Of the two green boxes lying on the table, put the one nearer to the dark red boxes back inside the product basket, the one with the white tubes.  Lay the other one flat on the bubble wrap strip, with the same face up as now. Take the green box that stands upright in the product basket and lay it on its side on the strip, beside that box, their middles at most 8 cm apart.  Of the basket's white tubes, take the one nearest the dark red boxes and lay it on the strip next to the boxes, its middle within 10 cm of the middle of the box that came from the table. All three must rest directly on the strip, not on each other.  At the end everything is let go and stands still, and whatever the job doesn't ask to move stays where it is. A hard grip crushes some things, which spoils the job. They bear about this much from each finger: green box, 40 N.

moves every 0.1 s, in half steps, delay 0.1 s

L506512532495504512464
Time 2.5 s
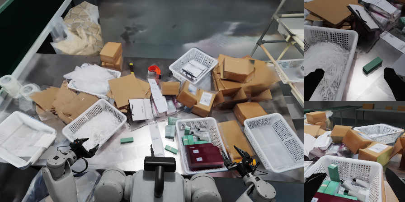C555 R611752342469527591594498533082e575764236 L413753350536560571589501454082e417753243

L512522563493506522464
L526532592486514535479
L531540606481518547500e386422593
L545552603474526552500e382394616
L556568588468530556500
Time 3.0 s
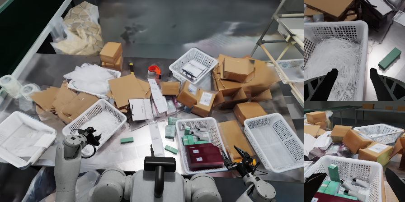C555 R611752342469527591594498533082e575764236 L417762370521576561582520446047e401742258

L566574567466534556500
L573598543460542551500e464318686
L555576518472530530500e496412626
L522534499489510509500
L498504500
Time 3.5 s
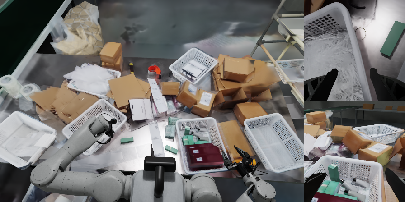C555 R611752342469527591594498533082e575764236 L430777383504592538556530423047e387708291

hold
hold
L520522497494508506500
L540546495487514511500
L553560489481522517500
L551556493481526519500
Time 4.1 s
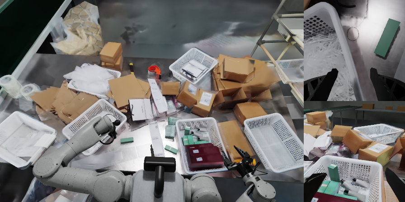C555 R611752342469527591594498533082e575764236 L435784382501595532549528417047e389705299

L548554495481528517500
L547558493477526516500
L543558491477526516500e565460601
L543560493477528515500e576460597
L532562496477528515500
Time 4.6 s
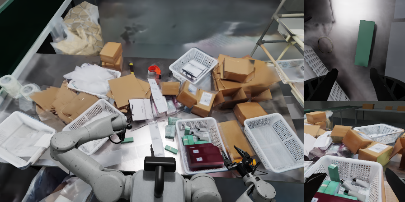C555 R611752342469527591594498533082e575764236 L447798381494599514525516404047e400696323

L532568496477528513500
L520576493479524511500
L510578495483518509500e574512561
L500550494492508505500e548504535
L494516498498504504500
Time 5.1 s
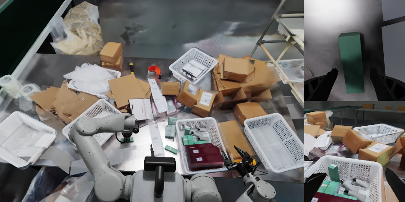C555 R611752342469527591594498533082e575764236 L454815380487599500505500400047e417696340

hold
hold
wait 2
L496518500
L492536499500504502500
L490540495
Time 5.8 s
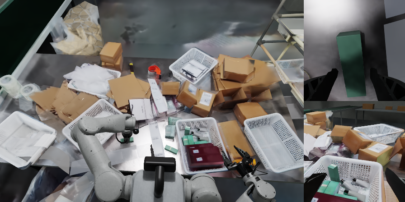C555 R611752342469527591594498533082e575764236 L453818380486599500504500400047e420696342

L492536493e521504513
L494520498500500500470e517496509
L494504500500500502470
L500498502500500500484
L500500500500500500493
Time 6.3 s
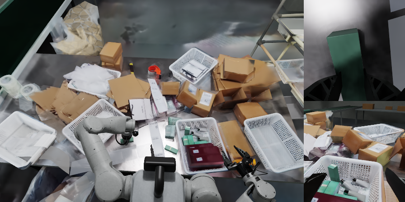C555 R611752342469527591594498533082e575764236 L451823380486599499503500400025e422697343

L500500500500500500493
L500500500500500500493
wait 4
L498470496
L495438490
L475438454502484498490
L455454421502468498490
L449488398498464498490e426488433
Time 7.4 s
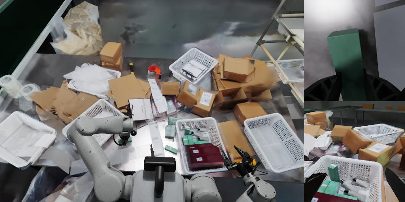C555 R611752342469527591594498533082e575764236 L447814373485599499510501401025e416692338

L452510405500466498490e438502438
L464528431498478500490
L485540459498490498504
L495540482
L499536490498498500490e524502528
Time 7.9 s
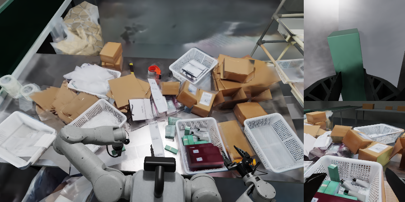C555 R611752342469527591594498533082e575764236 L438818357487599496530500405025e404694328

L502520498500500500518e524492524
L496504498500502502519
L500500500500500500512
hold
hold
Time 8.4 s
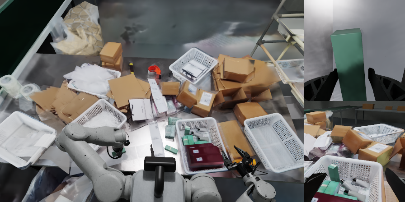C555 R611752342469527591594498533082e575764236 L438822356487599496531500405042e407693331

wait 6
L514468503
L528436504
L579436515499512492505
L619452520497522484505e557460540
L637470517495528480500e573470551
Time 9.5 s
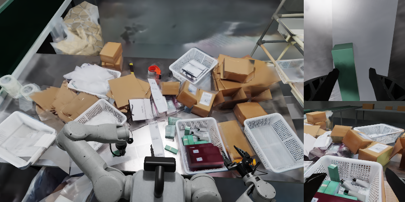C555 R611752342469527591594498533082e575764236 L449812357490599494526497404045e410689332

L633482517495532480500
L633490517495534478500
L633494515496536476500
L635494515498536474500
L635494515500536474500
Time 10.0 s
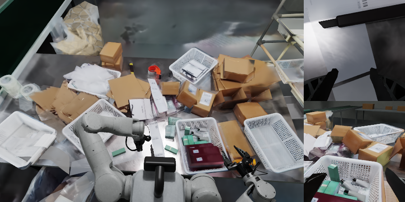C555 R611752342469527591594498533082e575764236 L485808361510599490495490401047e427687343

L635496513502534474500
L635498513502532474500
L636506511502528476500
L636514511503526480500
L602538499503518486500
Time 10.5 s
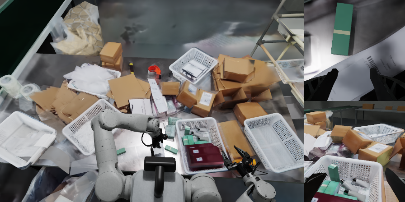C555 R611752342469527591594498533082e575764236 L521807365530594486466497406047e444693351

L571558491503510492500
L531542490e548518505
L511514493e528494500
L496502506
L498500506
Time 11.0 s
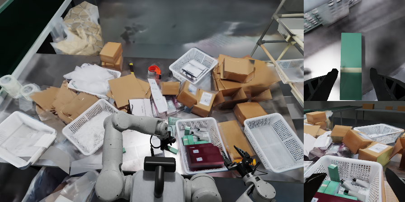C555 R611752342469527591594498533082e575764236 L534815363534593484459500409047e456700353

L498502504
L496500504
L498500502
hold
hold
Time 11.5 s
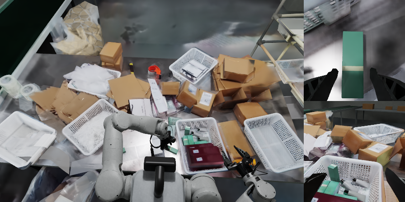C555 R611752342469527591594498533082e575764236 L534815364534593485459500409047e457700354

hold
L506522496500502500500
L513544491500504500500
L513548487
L513540487e544508499
L508522495498500500472e536494498
L498506500502502502471
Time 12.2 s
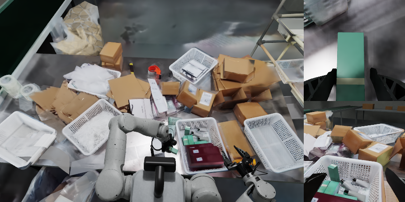C555 R611752342469527591594498533082e575764236 L536823362534592484458500409040e462704354

L500498504502500500484
L500500500500500500493
L500500500500500500494
L500500500500500500494
L500500500500502500504
hold
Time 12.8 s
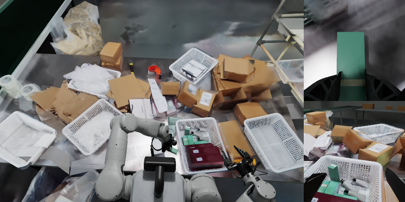C555 R611752342469527591594498533082e575764236 L536823362534593484458500409025e463703354

hold
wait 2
L488466501500498500500
L474432502
L467400512500486502500
L463384514502474504500e447400476
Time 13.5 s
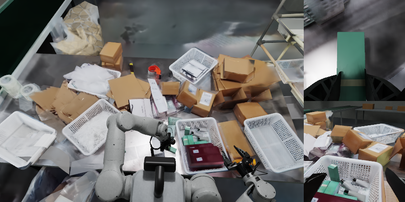C555 R611752342469527591594498533082e575764236 L532815362533593484460499408025e459696353

L475376518504466502500e446404468
L484374523504464502500
L524386530504460500500
L556398538504458500500
L588434538502460500500
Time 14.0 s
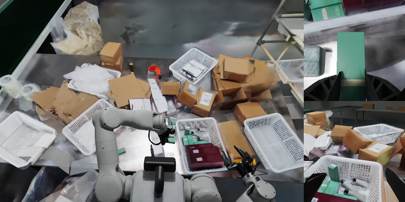C555 R611752342469527591594498533082e575764236 L530787367533594497494499400025e451678347

L609464543504458500500
L618496532502458498500e585540518
L618512528500460496500e593548512
L609542523500460496500
L601564523502462496500
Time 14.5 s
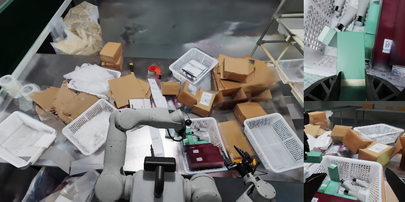C555 R611752342469527591594498533082e575764236 L556782379532594513534501406025e468683348

L572592507498468496500
L546610501498470496500
L516604497498478498500e547562493
L505588490498488500500e535544490
L498560498
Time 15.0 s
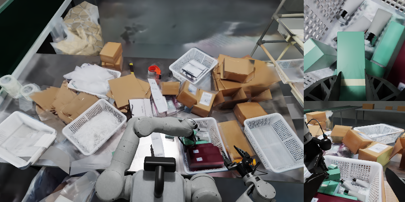C555 R611752342469527591594498533082e575764236 L570804382531593522558500418025e485700348

L500544496
L502522498500500500517
L500508496500500500517
L500500498500500498510
hold
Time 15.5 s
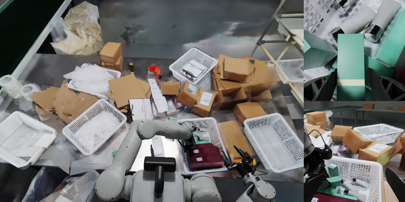C555 R611752342469527591594498533082e575764236 L570812382530593522559500419040e488705347

Le506494496
Le506494496
hold
hold
hold
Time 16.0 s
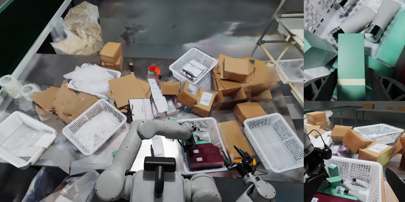C555 R611752342469527591594498533082e575764236 L570812382530593522559500419041e487703347

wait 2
R487514521504488474460 L490464495
R475530542507476448460 L481430489
R469530548508468440474e552474495 L452398495
R469528544508464440492e561466492 L424390497502498498500
R471534538508462440500 L397396509506496496500
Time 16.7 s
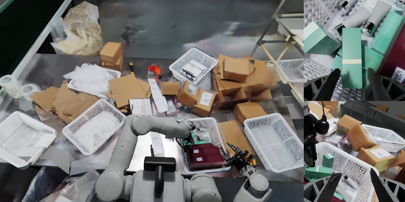C555 R607757350464534587580463547043e582762236 L562798378530593521559499419041e479692348

R475530538510462443500 L385410512506496494500
R478526537514462445500 L375424514506496494500
R478524537516460445500e555476520 L371434515506496494500
R480524535516458447500e557472524 L369438515504494494500
R478526531514456447500 L367440515506494494500
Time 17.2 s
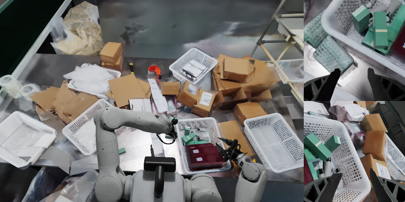C555 R601764359456546577528425560042e595757241 L532779380534590526561500421041e449673343

R480524533515456451500 L367440515506494494500
R480520533517454451500 L367440513504494494500
R482520533519452453500 L369440515507492492500
R480520533519450455500 L369442513507492492500e366528401
R482520533519450457500 L367448503507494492500e369554389
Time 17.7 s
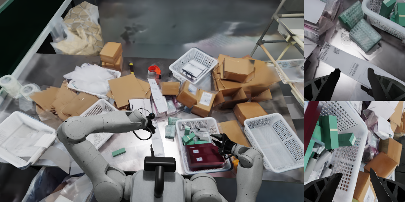C555 R596770367450557565465418545042e607752251 L498765383536588531563502423041e416670324

R480518535521448457500 L368454497507492488500
R480530525519446457500e590356532 L367464485507492488500
R474538522521438455500e571376553 L369470477509492489500
R470540526523428453500e557390576 L390476473511496485500
R477530515514446467500e538418561 L443482484507494486500e479630418
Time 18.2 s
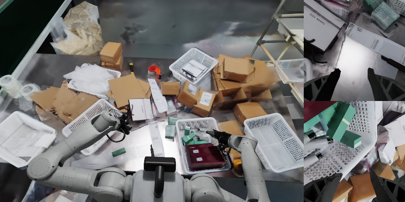C555 R592774376446563556428431508042e622732261 L465757379539584537566503425041e389696292

R479530515516444467500e533408570 L386504462502490494500e494588383
R482530523520444467500 L332526435498486498500e507584334
R484534523520442467500 L299536418498482498500e523574309
R484534525522442467500 L307538413498482498500e540552324
R484538525522440469500 L339532421500486494500e547536367
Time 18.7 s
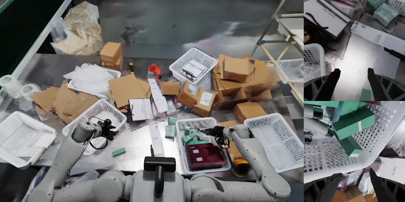C555 R586779383441570540421460454042e627706283 L440757368545579542567502426041e389718268

R480542525520440473500 L362522433502490494500
R480542529522440475500 L366520435502490494500
R476542530524438478500 L368520435502492494500e533524452
R474544534525438480500 L368520435502492496500e524524470
R466550530519450485500 L389512451504494496500
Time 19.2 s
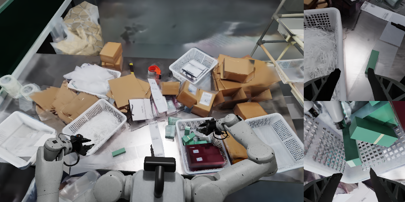C555 R580788391439576523456492411042e619694309 L406762350546576546570501429041e398724246

R462558524513464491500 L407512458502494496500
R477538511506482496500 L449508477
R496514502 L482502493
hold
hold
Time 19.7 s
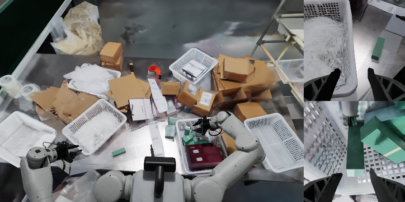C555 R574796395439578516476501403042e612698322 L391764344546574549572500431041e399725244

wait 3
R484518505
R465534508
R460538505498500504500
R466536506
R474534506e474506530
R476526504e472500528
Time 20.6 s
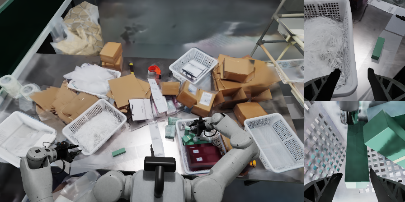C555 R567804397438577517475501403042e609701326 L391764344546574549572500431041e399725244

R492516497498498498473
R500506498500500498473
R500502500500500500485
R500500498500500500491
R500502498500500500492
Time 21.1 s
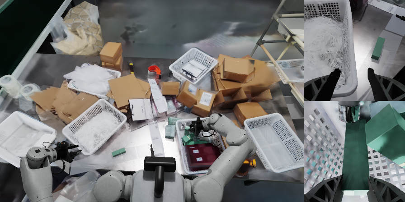C555 R565807398438577517476502403024e606701329 L391764344546574549572500431041e399725244

R498502498498500500492
hold
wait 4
R500466498
R500430500
R496388506490514505490
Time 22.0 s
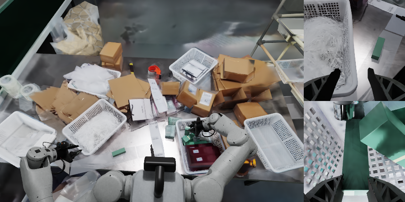C555 R565803397439578515476499403023e606699328 L391764344546574549572500431041e399725244

R490368503477528509490
R464368500473534510490
R442376494469536510490
R411402484465536510490e487442483
R391424483465538510490e480452493
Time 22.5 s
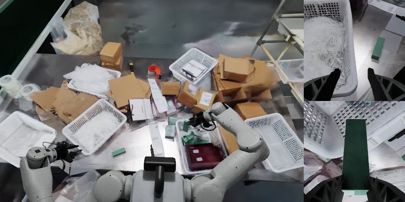C555 R556774395437577513449472418023e609684320 L391764344546574549572500431041e399725244

R376454470459540509490
R372474469457542509490
R370488465455542509490
R372494465453544509490
R376504460451544507490
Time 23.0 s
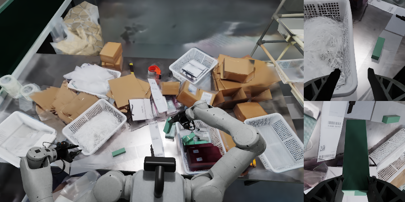C555 R524765389435575509428441464023e601676323 L391764344546574549572500431041e399725244

R379512458452544505490
R383524454452546505490e441496540
R387534452450544505490e447512541
R391544445450544505490
R393550445452544503490
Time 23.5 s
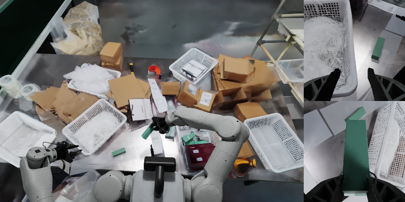C555 R493771378433574504430435528023e585675333 L391764344546574549572500431041e399725244

R402562437450544503490
R404568435450544503490e457568545
R408572432450542503490e457578543
R406570434450540505490
R408572438454538501490
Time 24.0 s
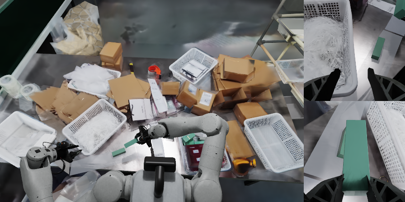C555 R468788362431573499455459580023e571689344 L391764344546574549572500431041e399725244

R406574438458536501490
R406572438462534501490e417574514
R410572438462532499490e403560506
R425562451472522498490
R438552462480518499490
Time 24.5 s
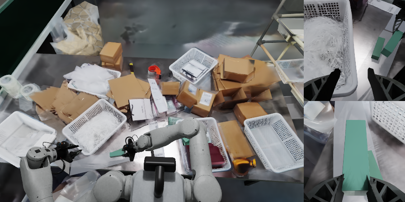C555 R444806346430571494485494599023e552707349 L391764344546574549572500431041e399725244

R469528484492510499490e439496490
R494510498e476492494
R505500512
R501498508
R500498506
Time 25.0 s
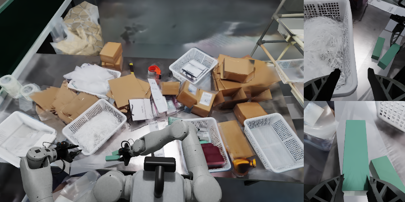C555 R438812342430571493491500600023e541708348 L391764344546574549572500431041e399725244

R500498504
R500498504
hold
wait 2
R500528500
R502556500
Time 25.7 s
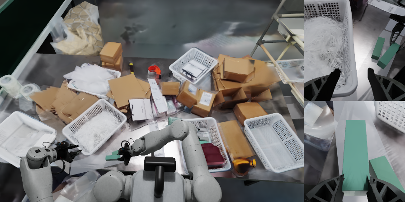C555 R438812343429570494491500600023e540708347 L391764344546574549572500431041e399725244

R506558496
R506544500
R502524500500498498514
R502510498500498498514
R500502500500500500509
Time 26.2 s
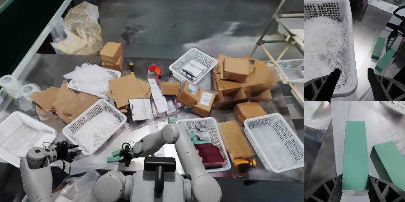C555 R438822343430571494491500600030e530709344 L391764343546574549572500431041e399725244

hold
hold
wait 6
R522472501
R544446503
R577430513500500498496
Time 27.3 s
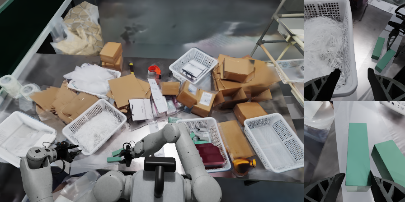C555 R441819343430571493491500600035e533706345 L391764343546574549572500431041e399725244

R601428513500500494500
R615434516501500492500
R619442512499500492500e591420490
R623448516499500490500e595428484
R623450516499500490500
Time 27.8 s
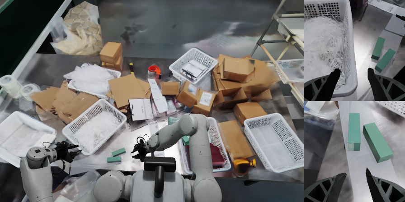C555 R468803346434575493491501600032e552685344 L391764343546574549572500431041e399725244

R623450516501500488500
R625450516501502488500
R625452518501502488500e590446450
R625456520499500488500e592456444
R623464526499502488500
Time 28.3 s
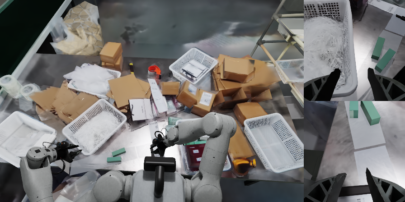C555 R501791350442581492491503600032e573669334 L391764343546574549572500431041e399725244

R626472532501502488500
R628484537501502488500
R627492545501504488500e561500464
R625504548501502486500e560516476
R623512554501502488500
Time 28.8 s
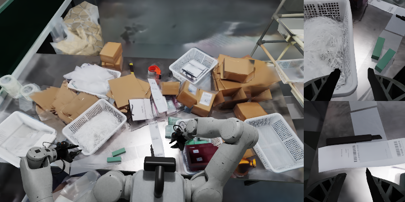C555 R533786358452587491492505600032e587664324 L391764343546574549572500431041e399725244

R621522556501502488500
R621530556501504488500
R619534556499502488500e533548512
R619536556499502488500e535556514
R614538558501504490500
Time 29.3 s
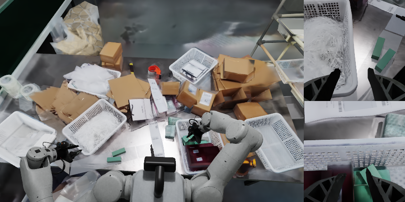C555 R565793372462592491493506600032e595673326 L391764343546574549572500431041e399725244

R615540556501502490500
R611554551499502490500
R607566549499502492500e512596531
R568576531e508590525
R533582514500502496500
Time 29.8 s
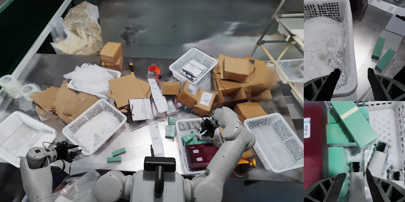C555 R591806386468594492495507600032e598690332 L391764343546574549572500431041e399725244

R508550503
R502514500
R500498504
hold
hold
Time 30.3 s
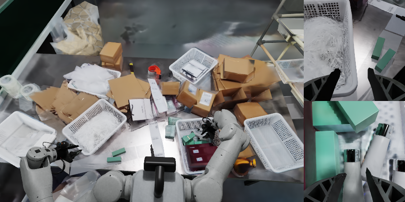C555 R594814387470595492495507600032e598699335 L391764343546574549572500431041e399725244

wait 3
R486506493504494500500
R475512484508490501500
R481514485504494500500
R491516491
R496520498
R494522498
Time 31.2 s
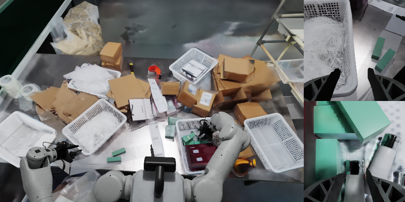C555 R590817385470595494491504600032e598698335 L391764343546574549572500431041e399725244

R494520500
R496520498
R498516500
R498512500
R498506502500500500482
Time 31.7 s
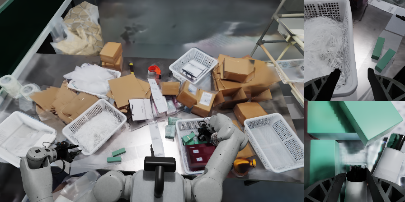C555 R589822384470595493491504600032e597700336 L391764343546574549572500431041e399725244

R500502500500500500482
R500500500500500500490
R502500500500500500490
R502500500500500500490
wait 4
R508466501
R516432503
R512394507502498500490
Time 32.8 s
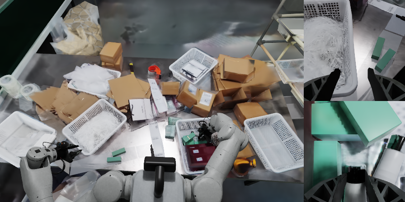C555 R590818384469595493491505599025e597698335 L391764343546574549572500431041e399725244

R502376502502496500490
R460382493504494500490
R425400481504494500490e507418452
R394426471502492500490e499434462
R378444470502492502490
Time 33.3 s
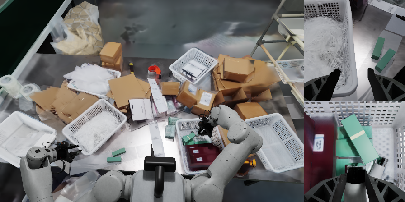C555 R581792382470595493488503599025e599678326 L391764343546574549572500431041e399725244

R370460465500492500490
R370468465502492500490
R370474463502490500490e480478499
R372476463500490500490e482488505
R366484465502490502490
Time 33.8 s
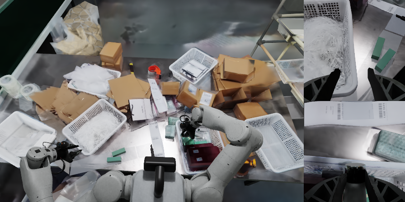C555 R548783374471595492482503598025e593668324 L391764343546574549572500431041e399725244

R368494463502490502490
R372508459500488500490
R372516461500490500490
R372528461500490500490e447532549
R376538462500490500490e442544552
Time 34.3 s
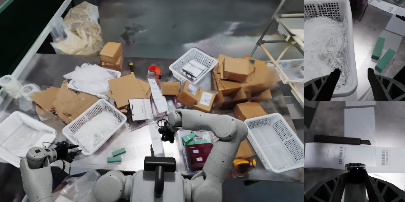C555 R515783365471595491475501597025e579669332 L391764343546574549572500431041e399725244

R376546462500490502490
R378552464500490502490
R382556466500492500490
R382556466500494500490
R382558466500494502490e410570526
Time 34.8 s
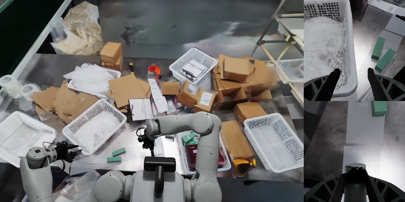C555 R483796356471595490467500595025e559681343 L391764343546574549572500431041e399725244

R384560468500494502490e407572516
R388564468500494500490
R392568471500494500490
R419566481
R449562489
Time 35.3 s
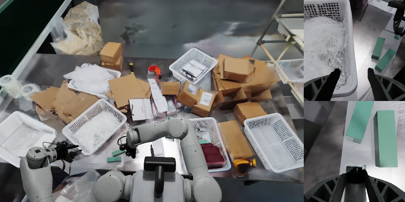C555 R455812348471595488462500593025e536698345 L391764343546574549572500431041e399725244

R478550497
R494540498
R502524504502500500514
R500508502502498500511e490498495
R500500500500498500507e490494495
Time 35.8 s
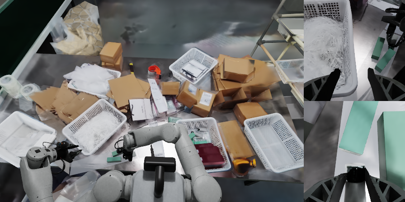C555 R450822347471595488462500593031e529707344 L391764343546574549572500431041e399725244

hold
R502502504
hold
hold
hold
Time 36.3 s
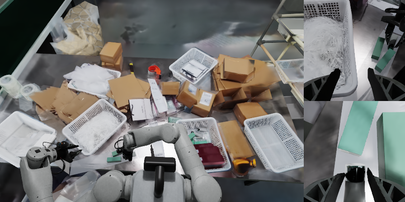C555 R450822348471595488462500592035e529705344 L391764343546574549572500431041e399725244

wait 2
R510466503
R520434507
R543406519
R561396520
R575396523
R579402521
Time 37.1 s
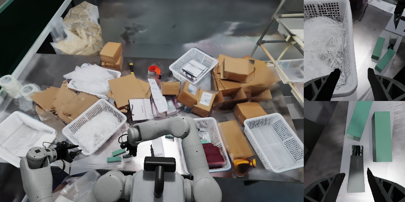C555 R461803351471595488462501592035e540691345 L391764343546574549572500431041e399725244

R571418519
R559432518
R532464508
R508488505
hold
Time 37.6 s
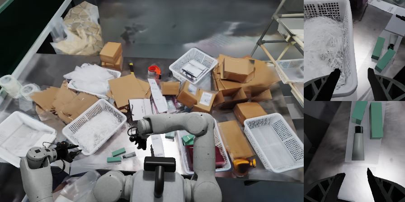C555 R474787355471595488462500593035e554677342 L391764343546574549572500431041e399725244

hold
hold
hold
hold
hold
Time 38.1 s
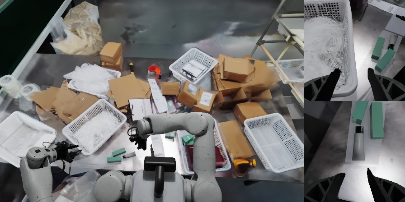C555 R474787354471595488462500592035e554677342 L391764343546574549572500431041e399725244

hold
hold
hold
hold
hold
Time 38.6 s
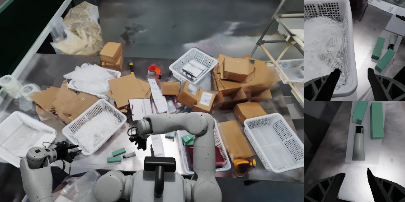C555 R474787354471595488462500592035e554676342 L391764343546574549572500431041e399725244

hold
hold
hold
hold
hold
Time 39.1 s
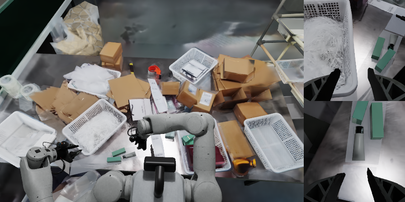C555 R474787354471595488462500592035e554676342 L391764343546574549572500431041e399725244

done
